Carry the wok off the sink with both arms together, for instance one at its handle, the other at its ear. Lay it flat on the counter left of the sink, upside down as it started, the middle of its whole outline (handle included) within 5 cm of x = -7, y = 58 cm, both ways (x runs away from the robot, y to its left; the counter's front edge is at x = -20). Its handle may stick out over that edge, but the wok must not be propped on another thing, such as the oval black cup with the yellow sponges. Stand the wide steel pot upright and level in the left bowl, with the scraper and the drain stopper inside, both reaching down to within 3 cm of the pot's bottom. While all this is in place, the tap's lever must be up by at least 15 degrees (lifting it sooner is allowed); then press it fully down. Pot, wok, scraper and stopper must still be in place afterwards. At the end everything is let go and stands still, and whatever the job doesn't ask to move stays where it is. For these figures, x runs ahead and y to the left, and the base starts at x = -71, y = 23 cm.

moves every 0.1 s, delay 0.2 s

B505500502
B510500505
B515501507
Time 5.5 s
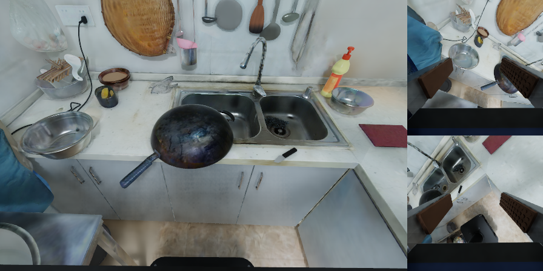C544 R626562310499583556578535449076 L369559330500560580588462529075 E500545

B518501507
B519501508
B519501509
B519502509
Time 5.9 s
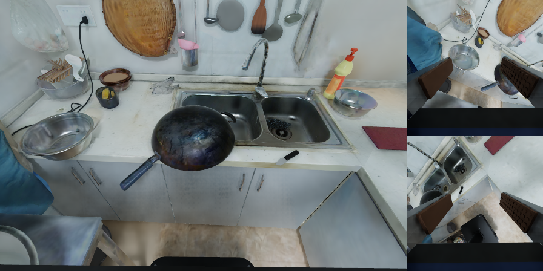C544 R627561309500583556578535448076 L370558332501560580588462528075 E500545

B519502509
B519502509
B519502509
B519502509
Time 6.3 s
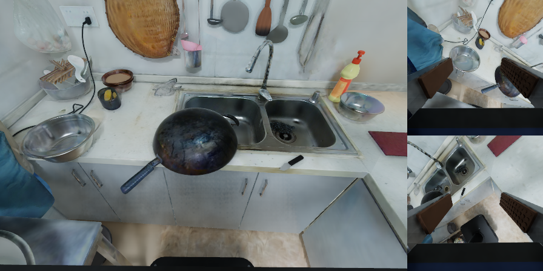C546 R624558308499583556578535448076 L367555330500560580588462528075 E500545

B519502509
B519502509
B519502509
B519502509
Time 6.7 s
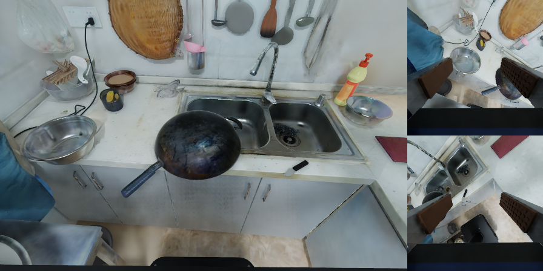C544 R627560314499583556578535448076 L371557335500560580588462528075 E500545

B519502509
B519502509
B519502509
B519503509
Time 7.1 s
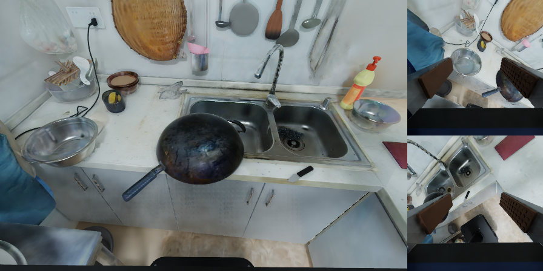C546 R623563309499583556578535449076 L366560329500560580588462529075 E500545

B519503509
B519502509
B519502509
B519502509
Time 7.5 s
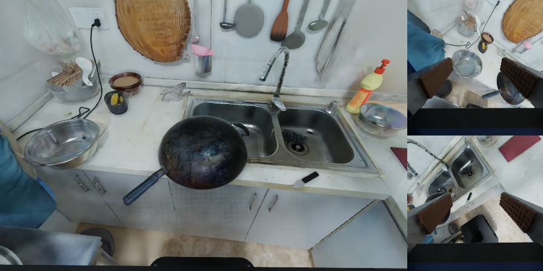C545 R626563314499583556578535449076 L369560334500560580588462529075 E500545

B519502509
B520502509
B520502509
B520502509
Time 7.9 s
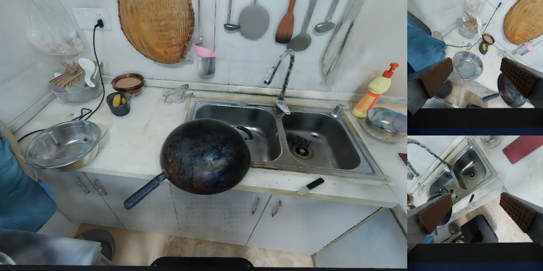C545 R627561311499583556578535449076 L370558331500560580588462529075 E500545

B519502509
B519502509
B519502509
B519502509
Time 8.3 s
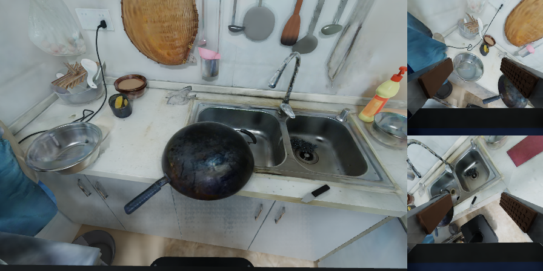C544 R625562311498583556579535450076 L368559328499560580588462530075 E500545

B519502509
B519502509
B519502509
B519502509
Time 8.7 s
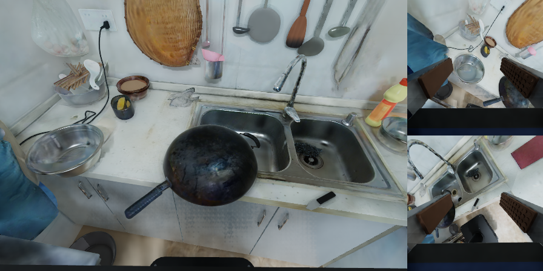C544 R627562309500583556578535448076 L370558332501560580588462528075 E500545

B519502509
B519502509
B519502509
B520502509
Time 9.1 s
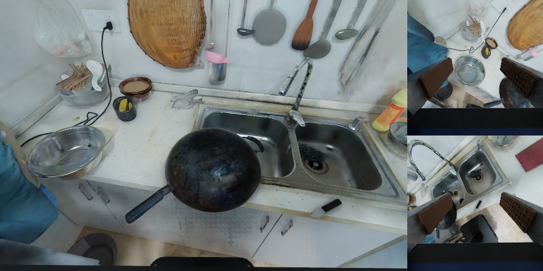C545 R623561311499583556578535449076 L366558331500560580588462529075 E500545

B520502509
B520502509
B519502509
B519502509
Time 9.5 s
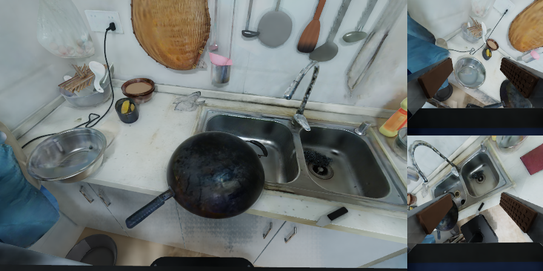C545 R627564309499583556578535448076 L370561331501560580588462528075 E500545

B519502509
B514502507
B509502505
B505502503
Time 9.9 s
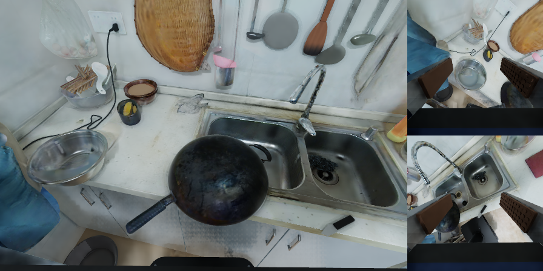C545 R626564305499583556578535449076 L370561326500560580588462528075 E500545

hold
hold
hold
hold
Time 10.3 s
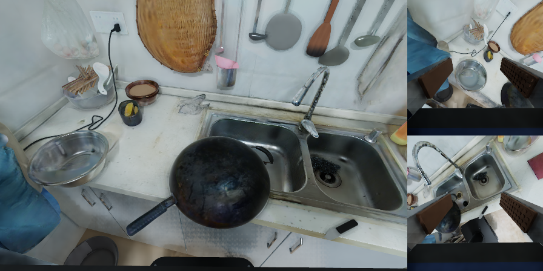C545 R627564304499583556578535448076 L370561325500560580588462528075 E500545

R499499507501502498494 L498495503501496500500
R498499515501503496494 L495490506501493500500
R496499530502504492490 L495483513502488501500
R494500542503505488494 L496477519504483501500
R493505550502502485492 L506483523504485500495
R490508555502497483495 L516488526504487499495
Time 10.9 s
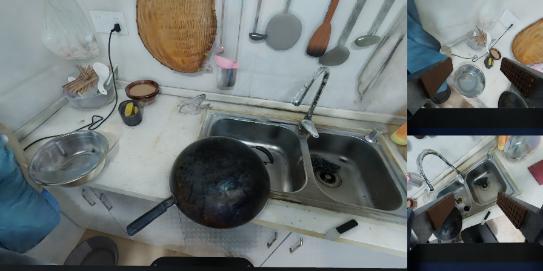C545 R624563316510580559578531445066 L369554331487556582581458542075 E500545

R485516555502492484492 L527501527502490497494
R479523554501488485495 L536511527501493495500
R475530548500486486494 L541525523499495492500
R471536544498484488500 L544534521498497490500
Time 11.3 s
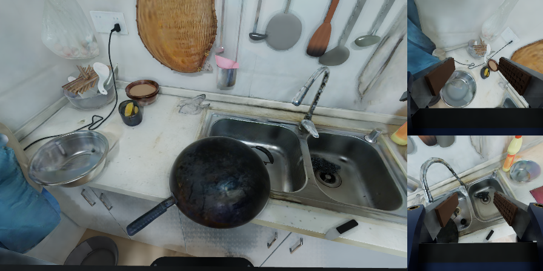C545 R617567340521573565588515456057 L380552342477553582569450552070 E500545

R469542537497483491494 L544543514496497488500
R467546532497483492500 L543549509494497487500
R466550525496483494494 L541553502492497486495
R464553519495483495500 L539555497491496485495
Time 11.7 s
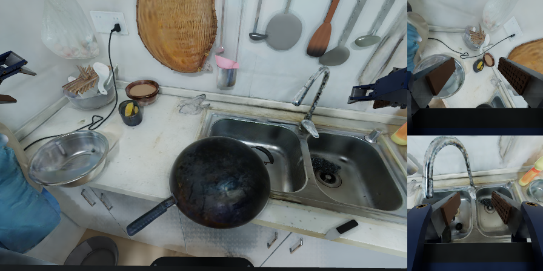C545 R603583358514571569598501479051 L399569349484560578555439558070 E500545

R465555513495483497495 L536556491490494485495
R465557508494483498500 L534557486489494485500
R468559501494485499495 L532556481488493484500
R467559497494485500500 L530556477488491484500
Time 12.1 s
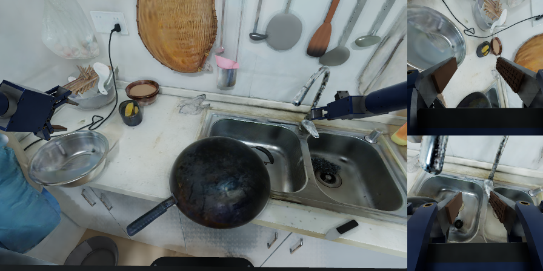C545 R588604365500575566600495505046 L415592346494573568534437570065 E500545

R470560492494485501500 L528554472487490484500
R472559489494486501500 L528554468485489484500
R477554494495490501500 L526551464484486484500
R481549500496492501500 L525550460483485484500
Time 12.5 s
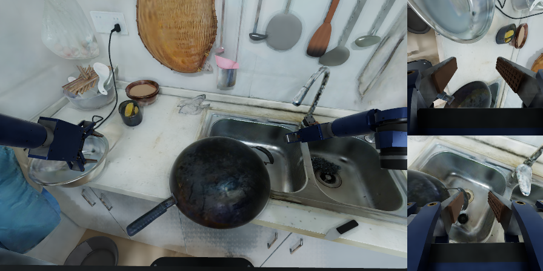C545 R574628363485580559596498527043 L428614335505585553506447584065 E500545

R488534504497496501500 L523547457482483485494
R494521506 L521544455482482485494
R497510504 L521540455482481486495
R499503500 L519538455481480488500
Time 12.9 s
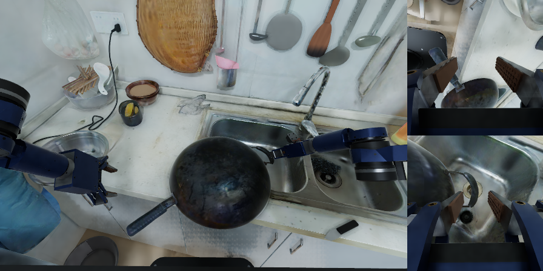C545 R569643365481582554594500534043 L438634318516593533472472592059 E500545

L517537465485485491500
L514537476489489493500
L510529487494494497500
L505521496
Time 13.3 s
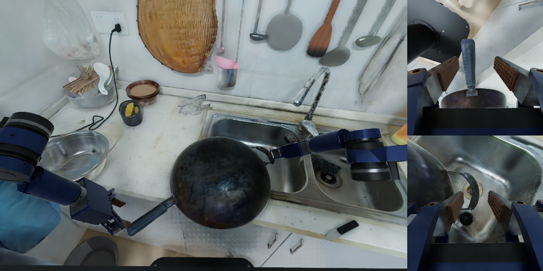C545 R569644365481582554594500534043 L446650304525595517448498586059 E500545

L503510499
L501503499
hold
hold
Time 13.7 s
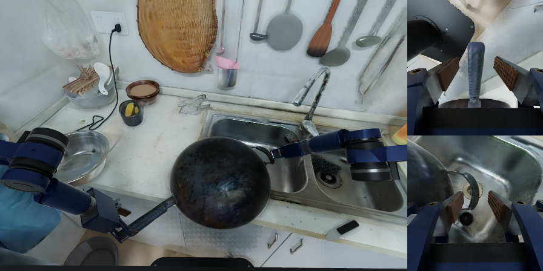C545 R569644365481582554594500534043 L447655303524596516447499585059 E500545

hold
R499504502 L501503500
R499507504 L502507501
R498512507 L504513501
R497516509 L506518502
R496516509 L506519501
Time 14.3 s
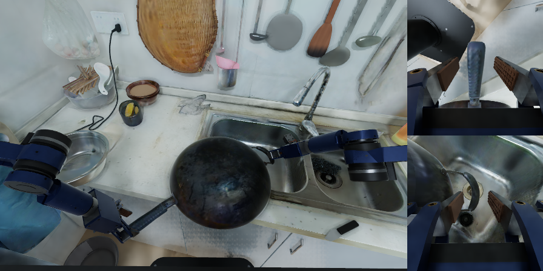C545 R568647368481582554594500534043 L448659304524596516447499585059 E500545

R496516509 L505518502
R497512506 L504514501
R498508504 L503509500
R498504502500499500460 L501504500500500499460
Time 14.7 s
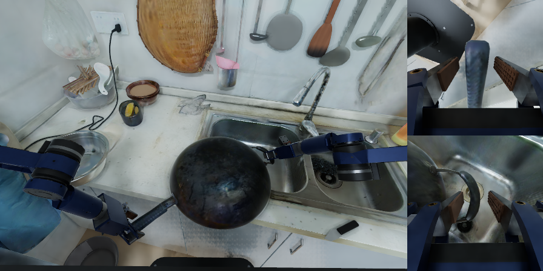C545 R567652371481582554594500534043 L450665305524596516447499585059 E500545

R499501500500499500460 L500501500500500499460
R500500500500500500469 L499500500500500500460
R500500500500500500480 L500500500500500500464
R500500500500500500480 L500500500500500500464
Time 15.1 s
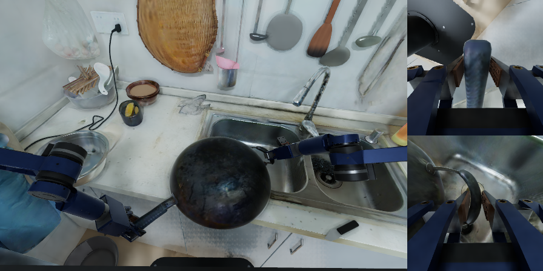C545 R567653371480582554594500534021 L451666305525595516447500585037 E500545

R500500500500500500480 L500500500500500500464
R500496500 L500496500
R500492500 L500492500
R500487500 L500488500
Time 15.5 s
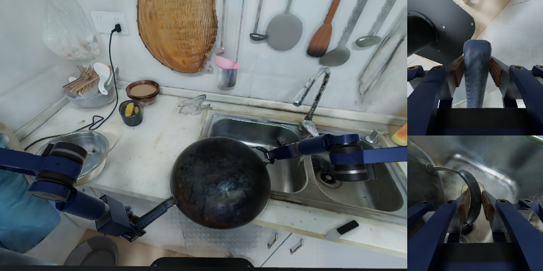C545 R567653371480582554594501534021 L451665304525596516448500585038 E500545

R500483501 L500484501
R500485501 L500486501
R500488501 L500489501
R500494501 L500494501
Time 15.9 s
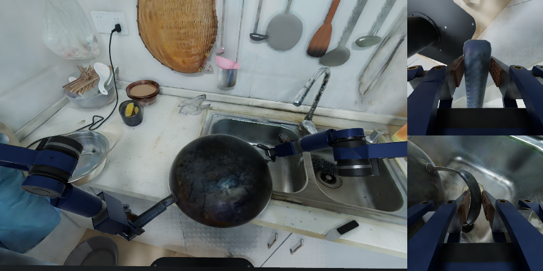C545 R567648371480582554594501533021 L451660304525596516448500585037 E500545

R500498501
hold
hold
R492500503501499499490 L495500499500498500490
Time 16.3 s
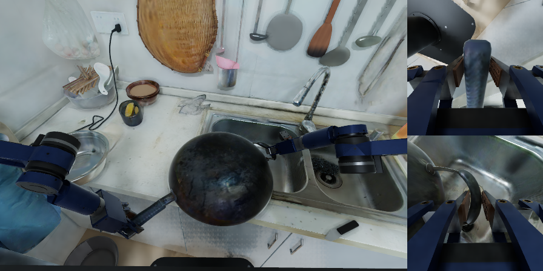C545 R567646371480582554594501533021 L451659304525595516448500585037 E500545

R484500506501498499490 L489500498
R468499511500496500490 L478500497500496500490
R456498516500494500490 L469500497500494500490
R447498521500493500490 L463502499500493500490
R444498524501494500490 L459504503500493500490
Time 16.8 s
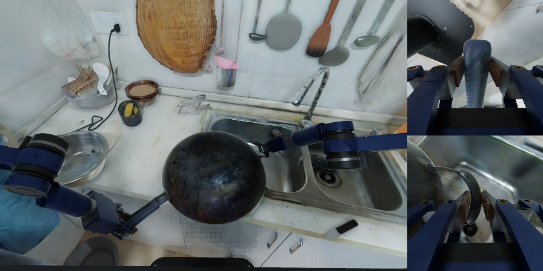C545 R553646377478582553592500539021 L441658303525595518443500582037 E500545

R442497526501494499490 L457506507501494499490
R441497527501494498490 L457507510501494499490
R442496528502494499490 L457508510500494500490
R444497526501495499490 L458507511501494500490
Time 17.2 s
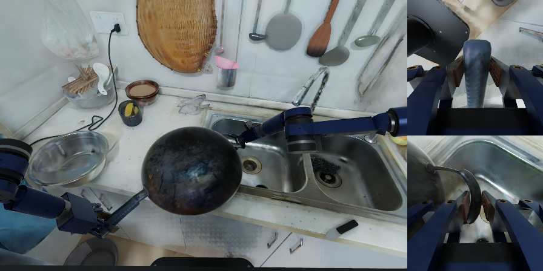C545 R532646387475582552589498546021 L426660306525595520437500578037 E500545

R450499521501496499490 L459507511501495499490
R454500517501497499490 L461507509500496500490
R462504511 L464506509500497501490
R467504508 L468506508
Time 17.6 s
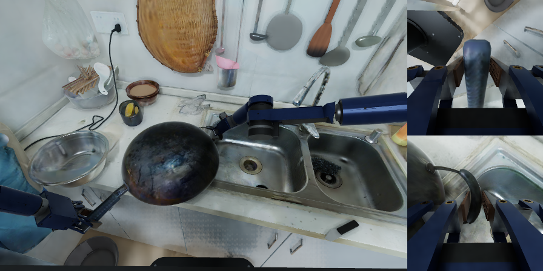C545 R512645397474582552586496551021 L411663310525594523434500575037 E500545

R476506505 L475506506
R482506503 L481506504
R490505502 L489505502
R495504500 L495504501
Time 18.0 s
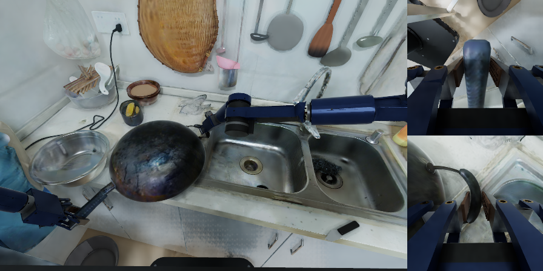C544 R502645404474581552587496550021 L401662318525594523434499575037 E500545

R498502500500500500518 L499502500499499499520
R499500500500500500518 L499501500499499499520
R500500500500500500516 L499500500500499500519
R500500500500500500505 L500500500500500500507
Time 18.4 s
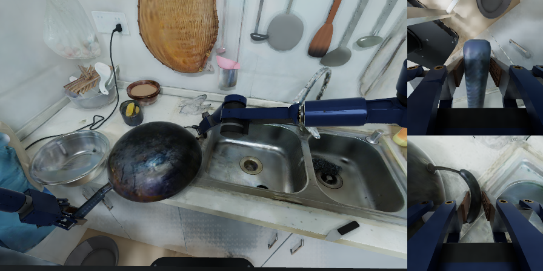C544 R501645404474581552586495550035 L399663319525594522433500574052 E500545

hold
hold
hold
hold
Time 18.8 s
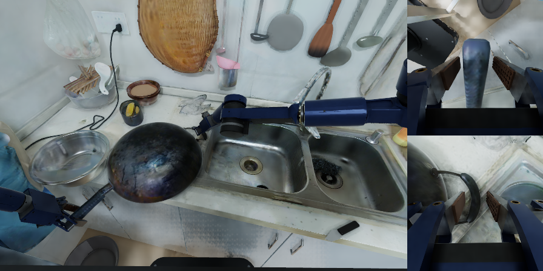C544 R501645404474581552586495551037 L399663318525594522433500574055 E500545

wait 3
R503493495 L498495498
R505486490 L496490496
R514479482499502500507 L494481493
R523476475498504500507 L493474491
R534484470497507500511 L495470489
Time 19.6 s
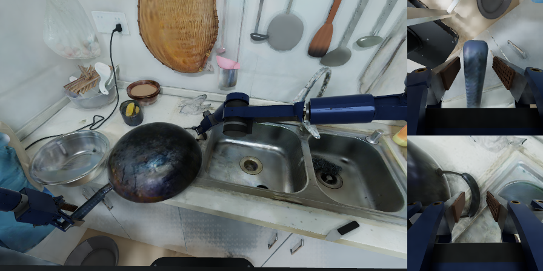C544 R503640400475582552587496549039 L398659317525594522433500574055 E500545

R542494466495509500507 L498468487
R546500464494510500511 L501467491502500503500
R547502464494511500507 L502467495503501506500
R547504464494511499511 L503466505506505511500
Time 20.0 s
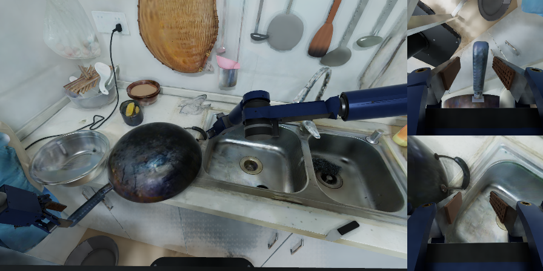C544 R521636383482586548593500536052 L397644311522595522434498575055 E500545

R547504464494511499508 L503466513508507515500
R546507463493512499511 L505465521511509518493
R545509464492514499507 L508465525512510519493
R542518465491517500510 L510469527512511520488
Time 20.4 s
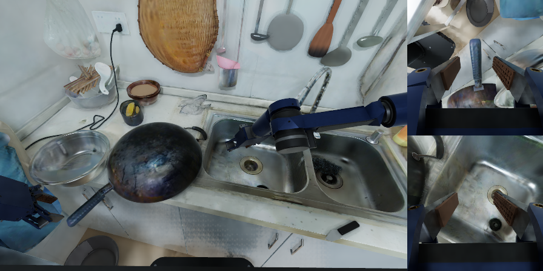C544 R538638369490590543598501522062 L397633314505595529441479578054 E500545

R538526465490519500507 L511473527512512520493
R534534467488520499508 L510484524509511516500
R530538471488520499500 L507494521506508512500
R522542482492514499500 L503503513503504506500
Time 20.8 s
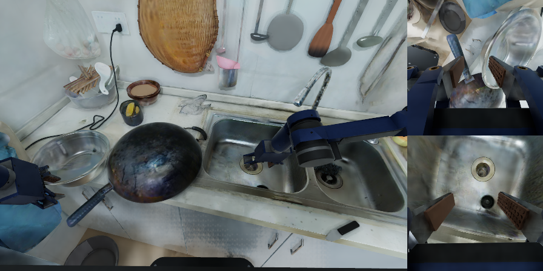C544 R555649354500595530600502493072 L400622325485588545462453580042 E500545

R515545491494508499500 L501508507
R508546499497504500500 L499506503
R504545505
R502534504
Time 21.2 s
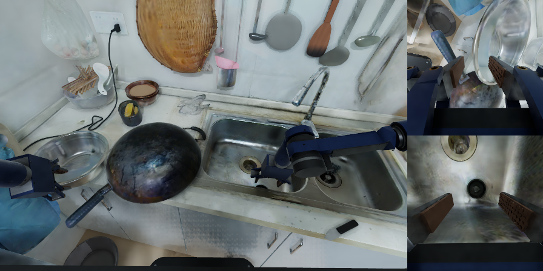C544 R562667350504598521598500479073 L400624328481586548467449579042 E500545

R501523502
R500511501
R500503500
hold
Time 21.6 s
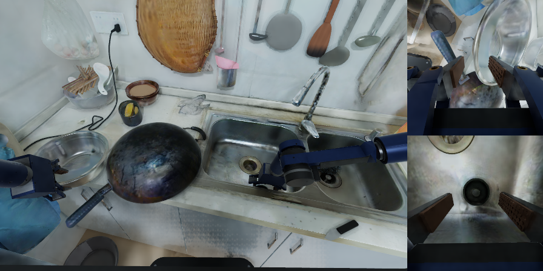C544 R563677352505598521597500478073 L400624328481586548467449579042 E500545

hold
R501503501 L498503501
R501506502 L496507502
R501512503 L493514505
R501516504 L492519508
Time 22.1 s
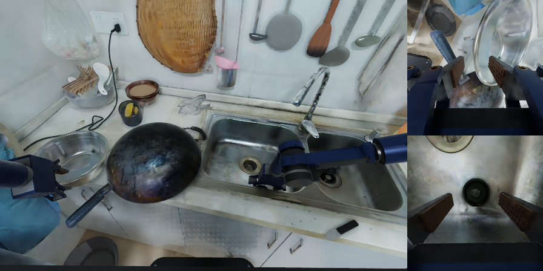C544 R563678352504598521598500478073 L400625329482586548467448579042 E500545

R501517503 L493521509
R501517502 L494521509
R501513501 L496516507
R500508501 L497511504
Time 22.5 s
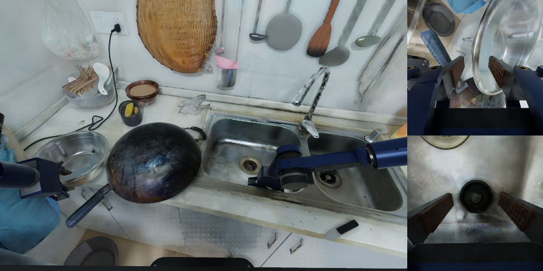C544 R563686354504598521598500478073 L397634334481586548467448579042 E500545

R500504501500500500460 L499505502500500501460
R500501500500500500460 L500501500500500501460
R500500500500500500460 L501500499500500500469
R500500500500500500460 L500500500500500500489
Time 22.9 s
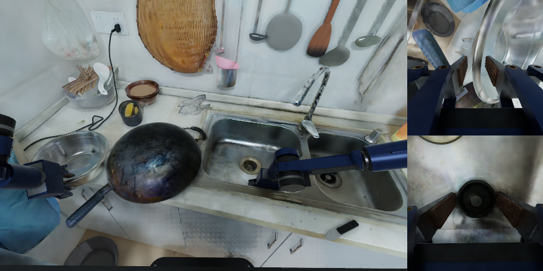C544 R563687354504598521598500478061 L396636335481586548468448579012 E500545

R500500499500500500460 L500500500500500500490
R500500500500500500460 L500500500500500500490
hold
R500493499 L500495500
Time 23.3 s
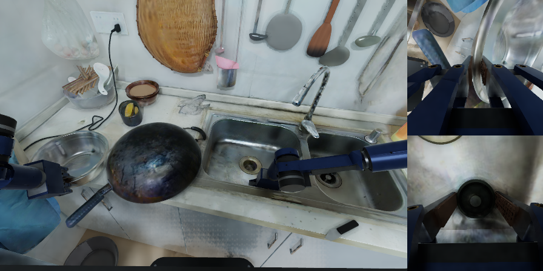C544 R563687354504598521598500478061 L396636334481586548467448579011 E500545

R500487497 L500489500
R499479496 L500480500
R499473495 L500474501
R499477497 L500478502
R499483499 L500483503
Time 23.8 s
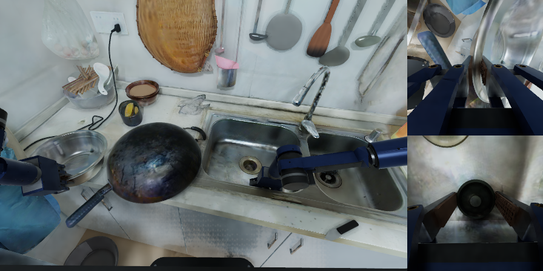C544 R563679352504598521598500478061 L396628334481586547467449579011 E500545

R500491499 L500492501
R500497500 L500497501
hold
hold
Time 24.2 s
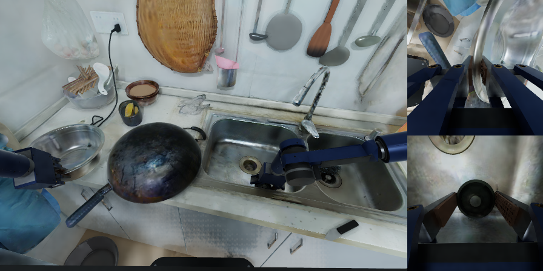C544 R562675352504598521598500478061 L396625334481586548467448579011 E500545

R500491500 L504493500
R500483501 L508485499501502500490
R500466502 L518472500502505499490
R500453502 L524462500502505499490
R505448502501498500490 L532464507503507500490
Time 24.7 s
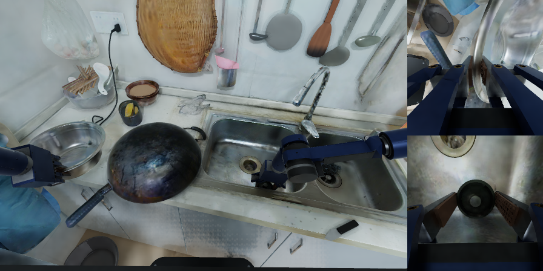C544 R562665351504598521598500478061 L401617333483585549470448580011 E500545

R510448501501497500490 L538471512503509500490
R525458497501493500490 L543482516501511500490
R537467493502489500490 L545490520500512500490
R546476491502489500490 L546494521500512500490
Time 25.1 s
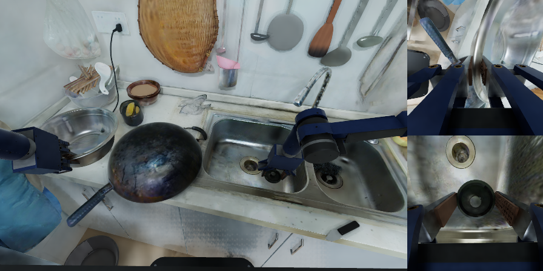C544 R567648350503598522599500485061 L415607337489584553479446582011 E500545

R548481490502489500490 L546495522500512500490
R537488492502492500490 L546497519500513500490
R526492495501495500490 L545498517500514500490
R513496498 L545500514500515500490
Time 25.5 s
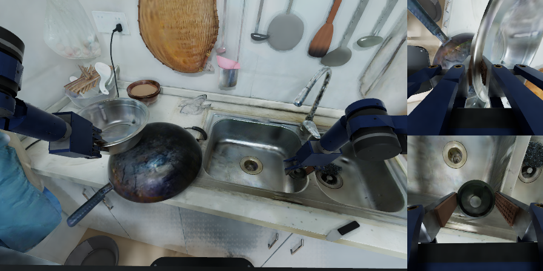C544 R585640346500597525600500501061 L435605346499584554494446584011 E500545

R504499500 L546501511500515500490
L546502511500516500490
L546502511500516500490
L545503512500515500490
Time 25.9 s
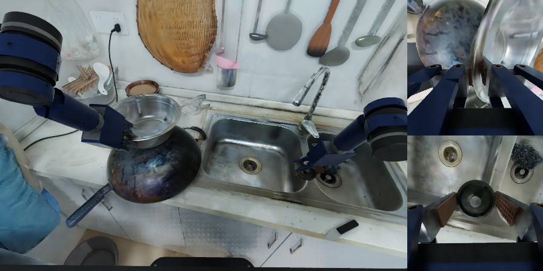C544 R588639345499597525600500504061 L457605352513584552516446583011 E500545

L546503513500516501490
L546504513500516501490
L546505514500515500490
L545512514500516500490
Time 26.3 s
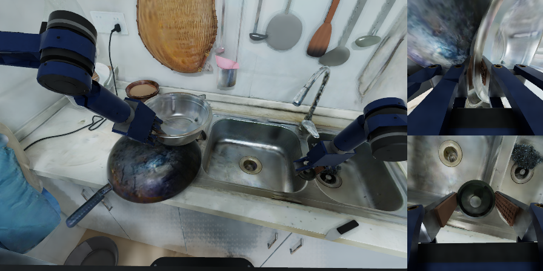C544 R588639345499597525600500504061 L474606357523584549534446577011 E500545

L544517514500516500490
L543522515499516500490
L543525516499517500490
L543526516499516500490
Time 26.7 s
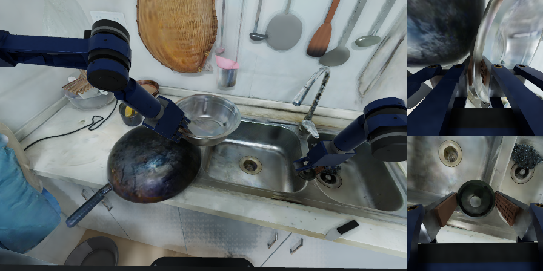C544 R588639345499597525600500504061 L493612363535584542552446566011 E500545

L544526516500516500490
L544529515500514500490
L543532514499512500490
L541538510499508500490
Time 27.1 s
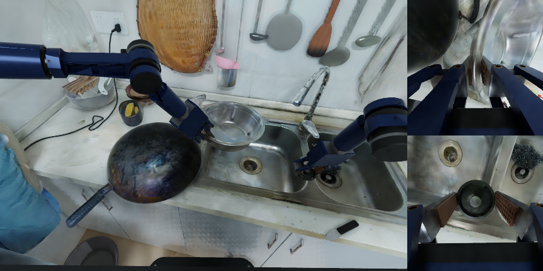C544 R588639345499597525600500504061 L512623370543584533566446552011 E500545

L539544505499504500490
L535549501
L531550500
L522550499
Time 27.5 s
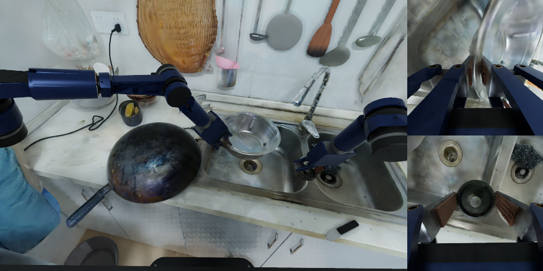C544 R588639345499597525600500504061 L528640374546584528570446547011 E500545

L515549497
L508546498
L504543497
L501535498
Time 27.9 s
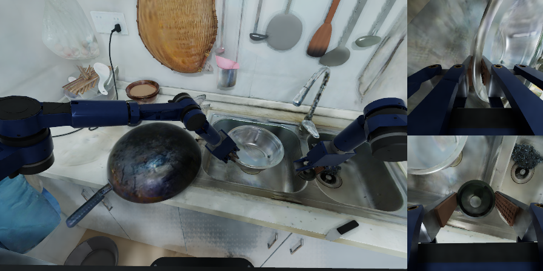C544 R588639345499597525600500504061 L535663374546584528570446547011 E500545

L502527498
L501516498
L500509498
L500503500500500500530
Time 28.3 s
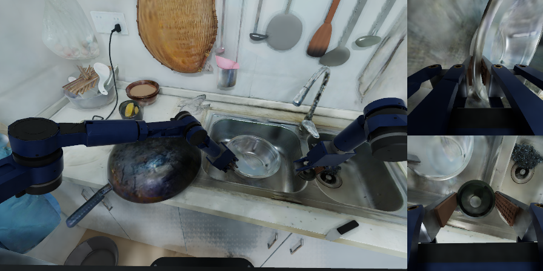C544 R588639345499597525600500504061 L535672373546585528570447547011 E500545

L500501500500499500530
L500500500500500500526
L500500500500500500508
hold
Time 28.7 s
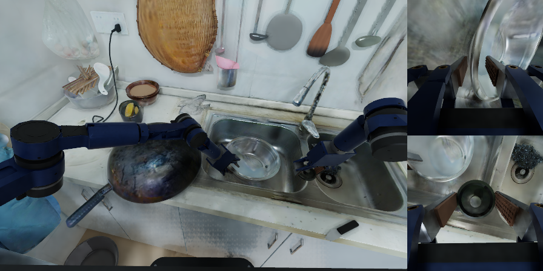C544 R588639345499597525600500504061 L535673374546584528570446547039 E500545

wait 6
L497493498
L493485495
R495501507 L490469495
R491502513501500500490 L489457496
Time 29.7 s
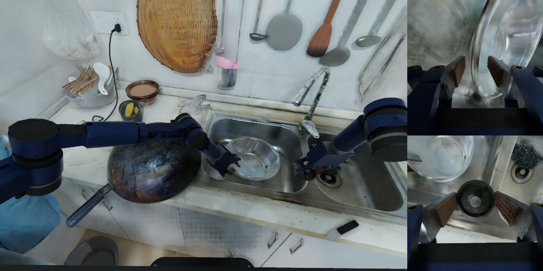C544 R588639345499597525600500504061 L534670372546584528570446547039 E500545

R481504524503500500490 L490449499
R474505534503500500490 L492446499
R468507540503499500490 L486449493
R466509543503499500490 L478453488
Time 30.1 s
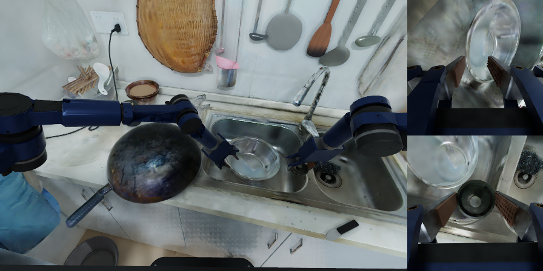C544 R580641357499596528600500503061 L529648369546585528570447547039 E500545

R466516540503499500490 L469458482
R466522536 L462462479
R467529532 L460464477
R468534531 L461463477
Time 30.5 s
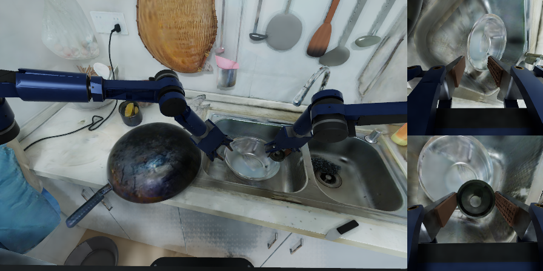C544 R566648375499595531600500503061 L516631361546584528570447547039 E500545

R470538527 L462465480
R472539525 L465468480
R479541521 L475476486
R484543517 L483483491
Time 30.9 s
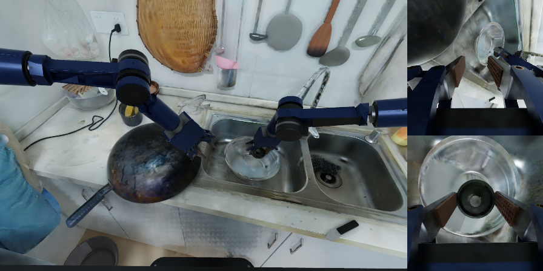C544 R555663387499595531600500504061 L501618352546584528570446547039 E500545

R490541512 L491492496
R493538508 L497498500
R496530504
R497522501
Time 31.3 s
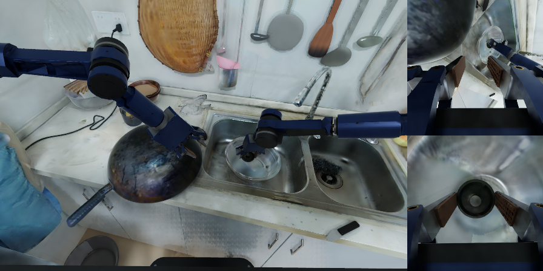C544 R551679393499595531600500504061 L498614350546584528570446547039 E500545

R498513500
R499508499
R500504500500500500514
R500501500500500500513
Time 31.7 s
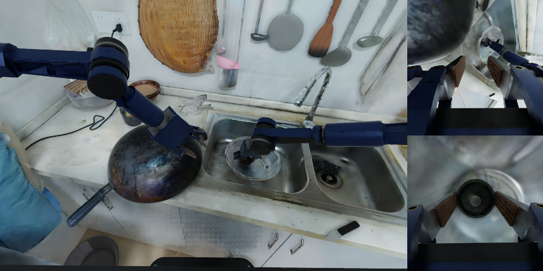C544 R551684393499595531600500504061 L498614350546584528570446547039 E500545

R500500500500500500512
hold
hold
hold
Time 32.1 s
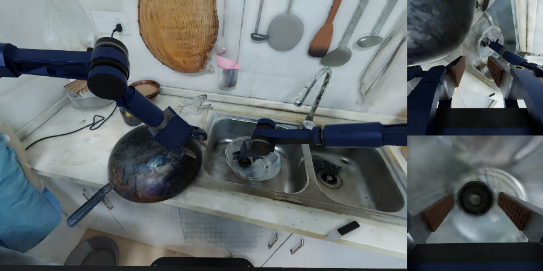C544 R551685393499595531600500504072 L498614350546584528570446547039 E500545

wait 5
R501491498
R501483495
R502467491
R503454488
R510449485500504500493
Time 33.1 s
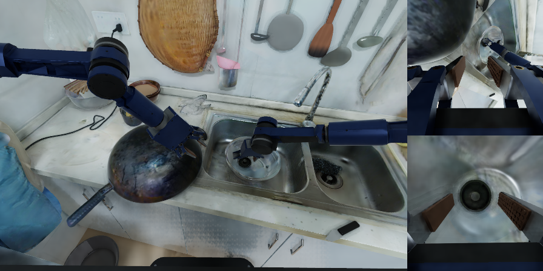C544 R551678390499595531600500504072 L498614350546584528570446547039 E500545

R515450481500508501493
R523453476499512501487
R530457473498516500492
R533460471498518500490
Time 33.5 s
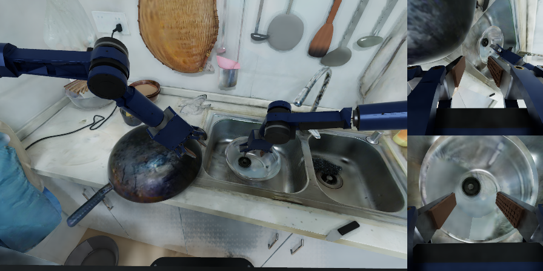C544 R559655379503596529599500489061 L498614350546584528570446547039 E500545

R533461470499519500494
R531466466499518500500
R529471462499517501500
R527479455500517500500
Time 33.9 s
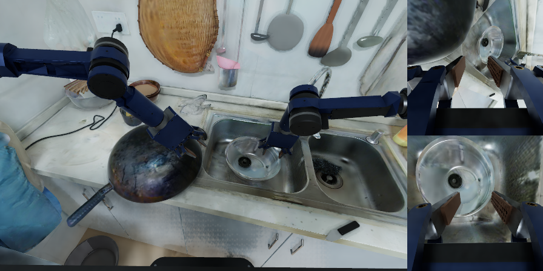C544 R570642367509596525594500465053 L498614350546584528570446547039 E500545

R526484450500516500500
R524486448500514500500
R524487449500514500500
R524488448500515500500
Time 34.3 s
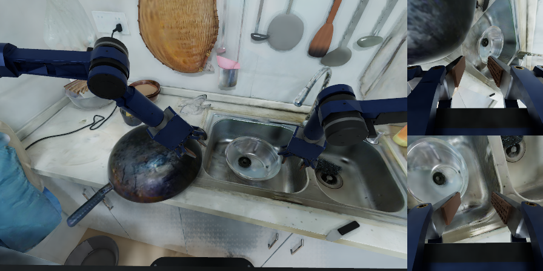C544 R581634346515596522582500443053 L498614350546584528570446547039 E500545

R524487447500515500500
R523488448500515500500
R524489449500515500500
R525496452500518500489
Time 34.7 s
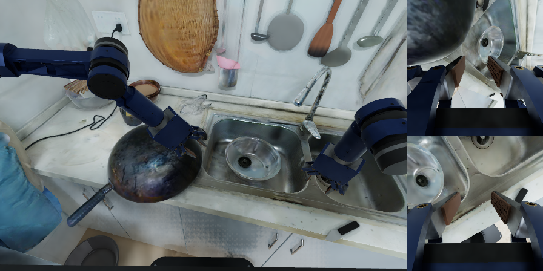C544 R591630323519597518567500426053 L498614350546584528570446547039 E500545

R525504456500521500489
R522516468500518500492
R520525479500515500500
R514523488499509499500
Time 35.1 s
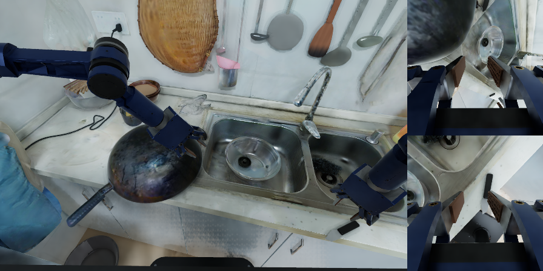C544 R600631305523597513544501410041 L498614350546584528570446547039 E500545

R508517494499503499500
R503509498
R502503499
hold
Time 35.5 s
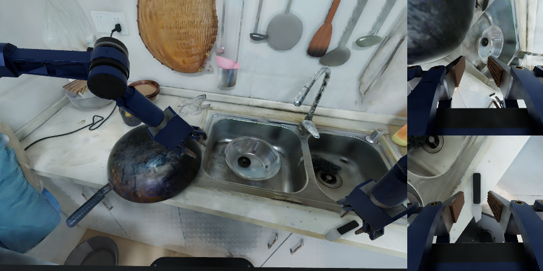C544 R604638302524596510537500407041 L498614350546584528570446547039 E500545

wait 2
R501503500
R501507499
R503512499500501500500
R504515499
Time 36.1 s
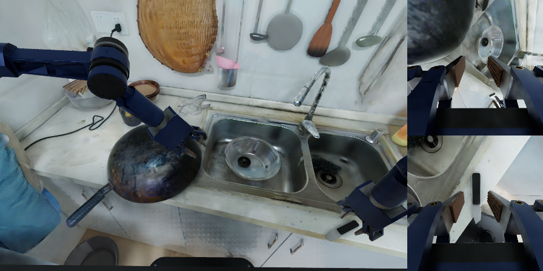C544 R605640302524596510537501407041 L498614350546584528570446547039 E500545

R504514499
R504513500
R503510500
R502506499
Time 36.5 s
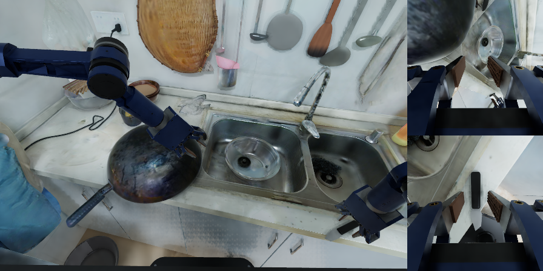C544 R606645303524596511536501407041 L498614350546584528570446547039 E500545

R501503500499501500460
R500501500500501500460
R500500499500500500470
R500500500500500500483
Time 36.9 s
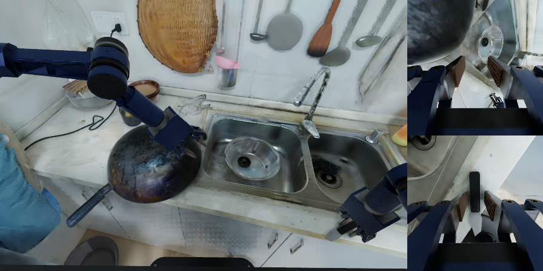C544 R607647303525596510535501406018 L498614350546584528570446547039 E500545

R500500500500500500483
R500500500500500500483
R500495500
R500489500
R500483501
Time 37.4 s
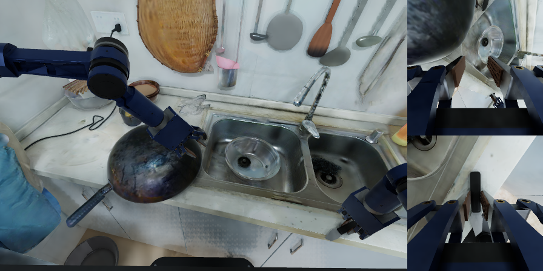C544 R606646303524597510535500406018 L498614350546584528570446547039 E500545

R500479501
R499481502
R499485503
R500492502
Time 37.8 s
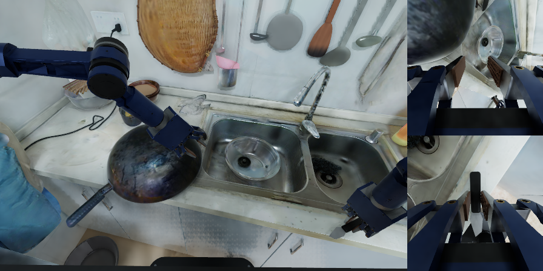C544 R606639302524597509535500406018 L498614350546584528570446547039 E500545

R500498501
hold
hold
R496500508
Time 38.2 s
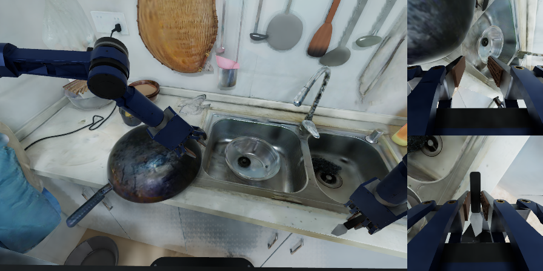C544 R606637303524597510535501406018 L498614350546584528570446547039 E500545

R492500516
R483501531
R476502543
R472502550
R470502552500498500490
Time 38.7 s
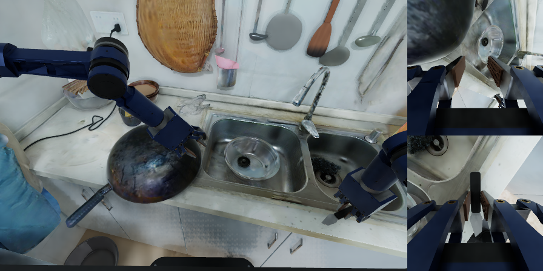C544 R600638315524596510535501406018 L498614350546584528570446547039 E500545

R470502553
R470502552
R470501552
R470502552
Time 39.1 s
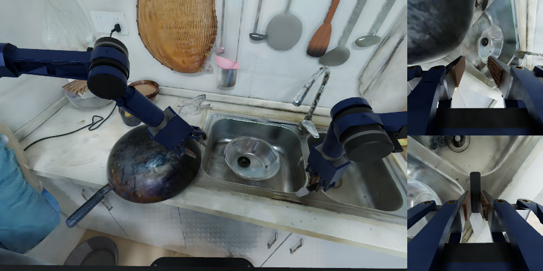C544 R588638341524596510536500407018 L498614350546584528570446547039 E500545

R470505551500498500490
R471509549500497500490
R474521542500494500490
R476532536500491500490
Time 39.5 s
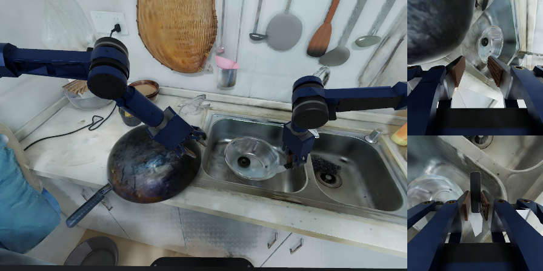C544 R578640360524596511538500408018 L498614350546584528570446547039 E500545

R479543530500488500490
R480549527500487500490
R484551523499489500490
R487550520499492500490
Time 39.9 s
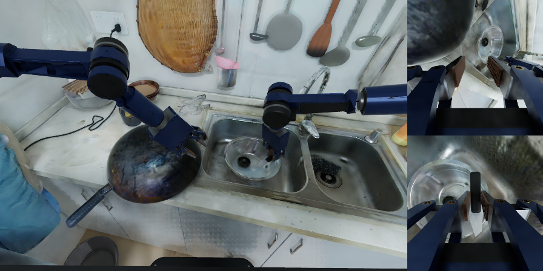C544 R569656375522596515554501416018 L498614350546584528570446547039 E500545

R492546514500495500490
R495542510
R498534505
R499526502
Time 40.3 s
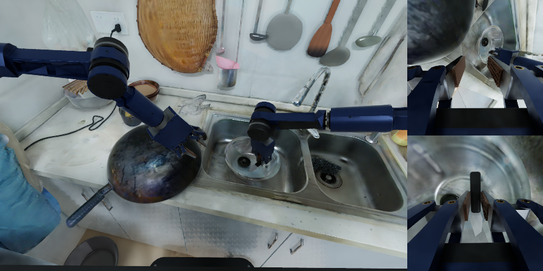C544 R565675383521596517560501420018 L498614350546584528570446547039 E500545

R499516501
R500509499
R500504499499500500514
R500501500499500500514
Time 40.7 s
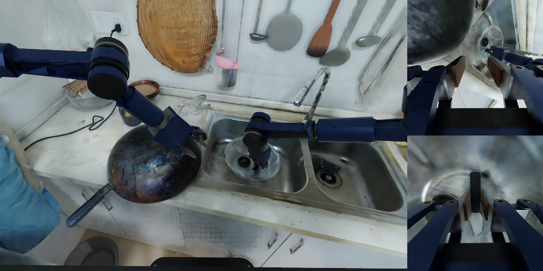C544 R565682384521596517560501420018 L498614350546584528570446547039 E500545

R499500500500500500513
hold
hold
hold
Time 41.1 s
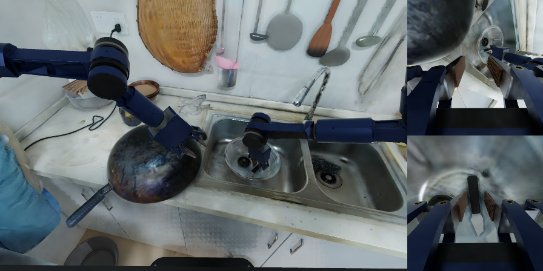C544 R565683384521597516560500420030 L498614350546584528570446547039 E500545

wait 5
R500491498501498499500
R499482495501496498500
R499466492503492497500
R499453489504489497500
R506447487505486496500
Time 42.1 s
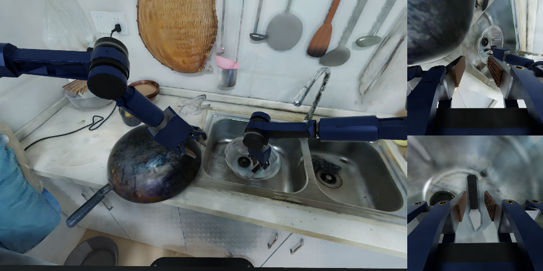C544 R564675381522596519566500425030 L498614350546584528570446547039 E500545

R513446485506483496500
R522450483506479496500
R532453482507477496500
R538456485506482497512
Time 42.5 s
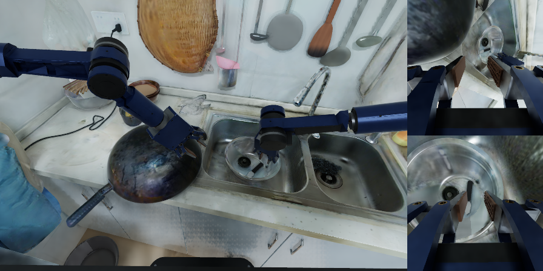C544 R568654374521592532583501444030 L498614350546584528570446547039 E500545

R542457490505486497512
R545458497503492498518
R548459502501498500512
R547464509502495500509
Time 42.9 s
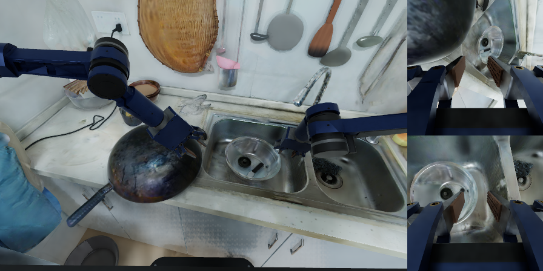C544 R584636368516589542594500465044 L498614350546584528570446547039 E500545

R545470513504491500500
R542482517505485499500
R539490521507480499500
R530496515506484499500
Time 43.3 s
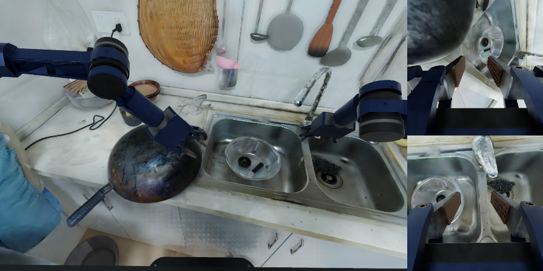C544 R603623375507586550599501485052 L498614350546584528570446547039 E500545

R523499509504490499500
R510500505501495499500
R505500501
hold
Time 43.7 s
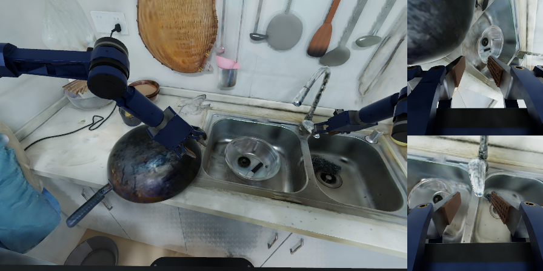C544 R611623378501584555600500498052 L498614350546584528570446547039 E500545

hold
hold
R499505503
R499509507
R499516511
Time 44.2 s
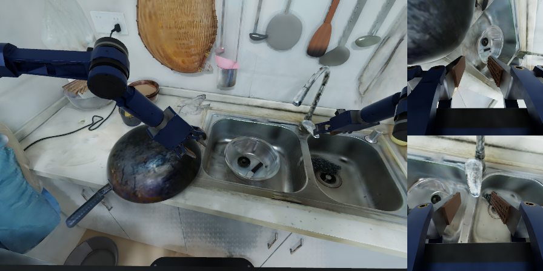C544 R610623379501584555600499499052 L498614350546584528570446547039 E500545

R498522515
R498523514
R499521512
R499515508
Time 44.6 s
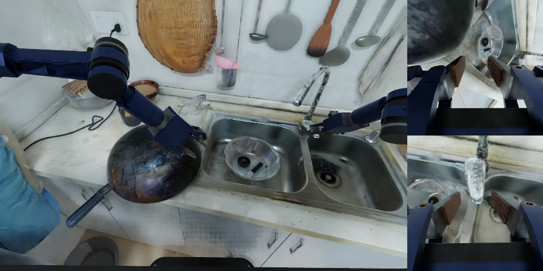C544 R610632385501584555600499499052 L498614350546584528570446547039 E500545

R499510505
R500505502500500500495
R500501500500500500495
R500500500500500500491
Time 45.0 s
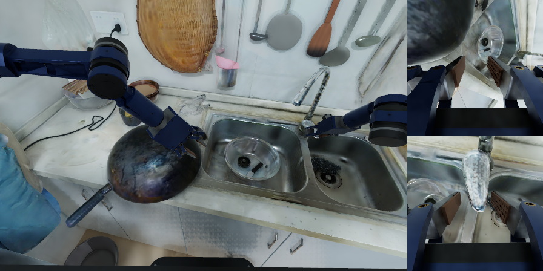C544 R610635387501584555600499499052 L498614350546584528570446547039 E500545

R500500500500500500491
R500500500500500500491
R500500500500500501491
R500500500500500500491
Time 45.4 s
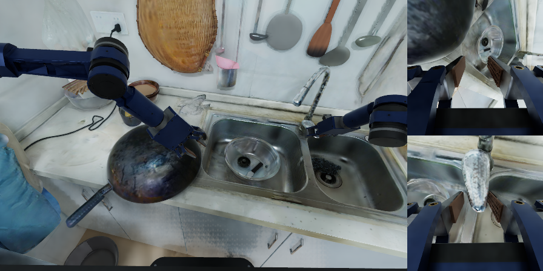C544 R610635387501584555600499499039 L498614350546584528570446547039 E500545

R501500500500500500491
R499500500500500500491
R500500500500500500495
R500500500500500500495
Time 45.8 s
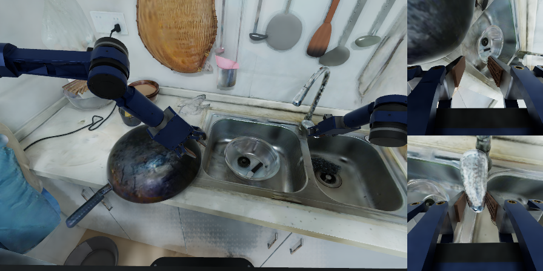C544 R610635387502584555600499498033 L498614350546584528570446547039 E500545

R500498500498500501495
R500497500496500501506
R500493500491500502500
R499490500488500503500
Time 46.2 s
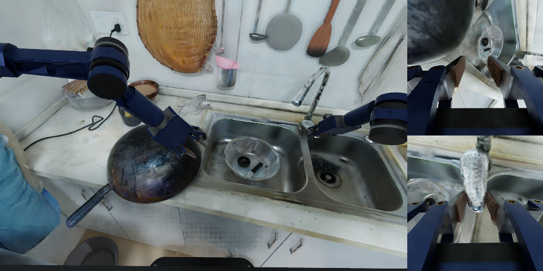C544 R610635387500587550600500499033 L498614350546584528570446547039 E500545

R498487503487501504500
R498487503486501504500
R498487504487500503500
R498487505487500503500
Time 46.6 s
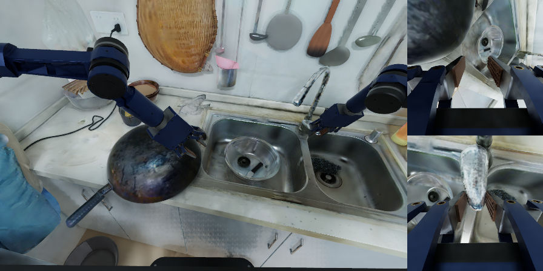C544 R611631386496594533600505498032 L498614350546584528570446547039 E500545

R498491504491500503500
R498494504494500502500
R500497502
R499499501
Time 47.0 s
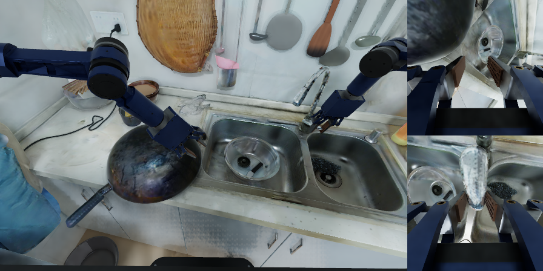C544 R611628387493598519600508497032 L498614350546584528570446547039 E500545

hold
hold
R500501500502501499500
R500502500504501499500
R500505499508500498500
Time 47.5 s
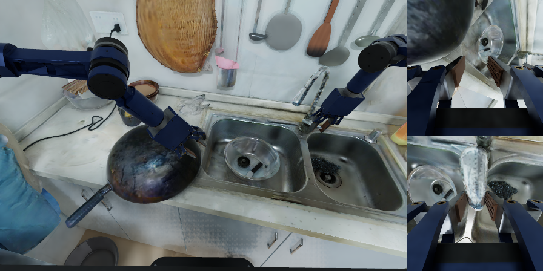C544 R610628387493598519600507497032 L498614350546584528570446547039 E500545

R501508499511500498500
R501510497512499497500
R501510497513499497500
R501511498513500497500
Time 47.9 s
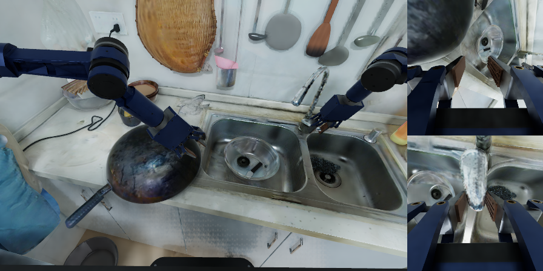C544 R610630387496594534600505498032 L498614350546584528570446547039 E500545

R502511498513500497500
R501511497512499497500
R501510498511499497500
R501508499508500497500
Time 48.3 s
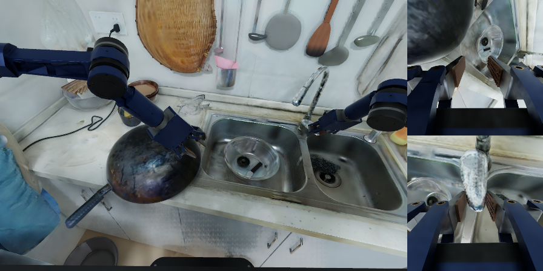C544 R610635388500584554600501498032 L498614350546584528570446547039 E500545

R501506498505500498500
R501503499
hold
hold
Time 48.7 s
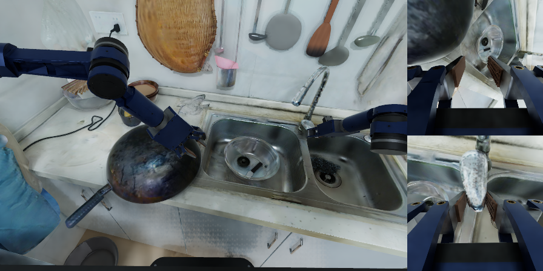C544 R610636388502580559600499498032 L498614350546584528570446547039 E500545

hold
R500500500500500500522
R500500500500500500522
R500500500500500500516
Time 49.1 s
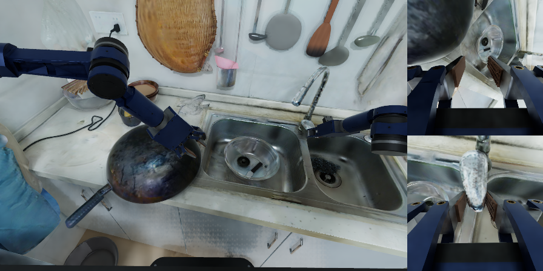C544 R610636388502580559600499498037 L498614350546584528570446547039 E500545

hold
hold
hold
hold
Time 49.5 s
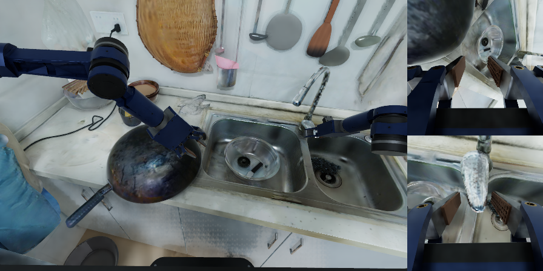C544 R610636388502580559600499498053 L498614350546584528570446547039 E500545

R500495496
R500490492
R500480486
R500471481
R500467479
R501468479
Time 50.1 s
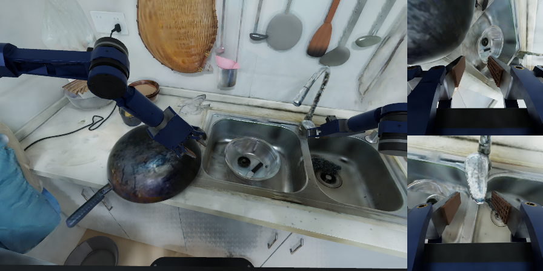C544 R609627380502581559600499499053 L498614350546584528570446547039 E500545

R501476485
R501483491
R500492496
R499497499
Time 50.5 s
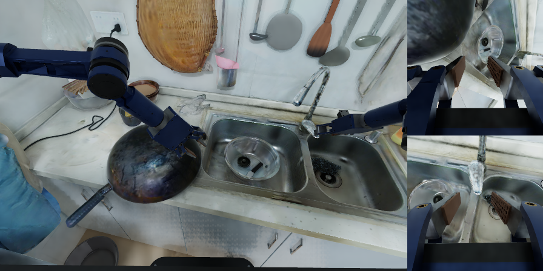C544 R610619374502581559600499499053 L498614350546584528570446547039 E500545

hold
hold
hold
hold
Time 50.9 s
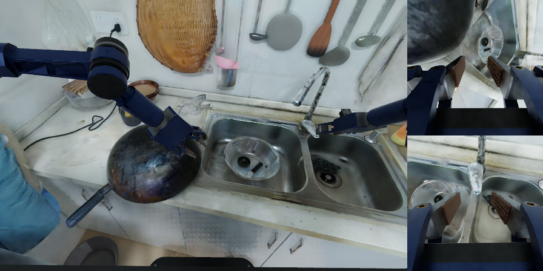C544 R609618374502581559600499499053 L498614350546584528570446547039 E500545

hold
hold
hold
hold
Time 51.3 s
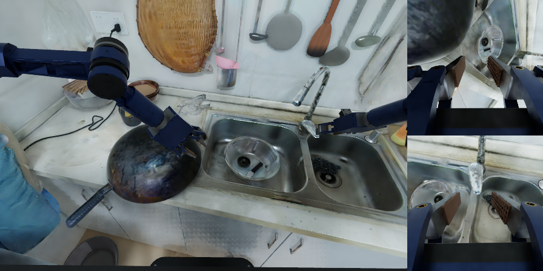C544 R609618374502581559600499499053 L498614350546584528570446547039 E500545

hold
hold
hold
hold
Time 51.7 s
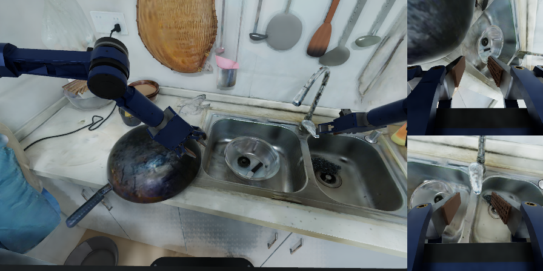C544 R609618374502581559600499499053 L498614350546584528570446547039 E500545

hold
hold
hold
hold
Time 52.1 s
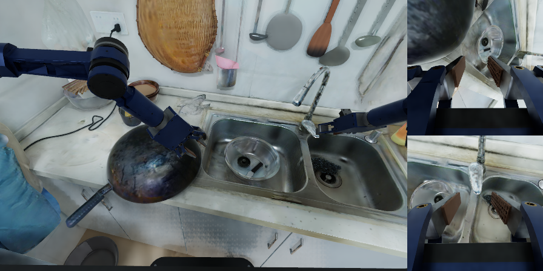C544 R609618374502580559600499499053 L498614350546584528570446547039 E500545

done
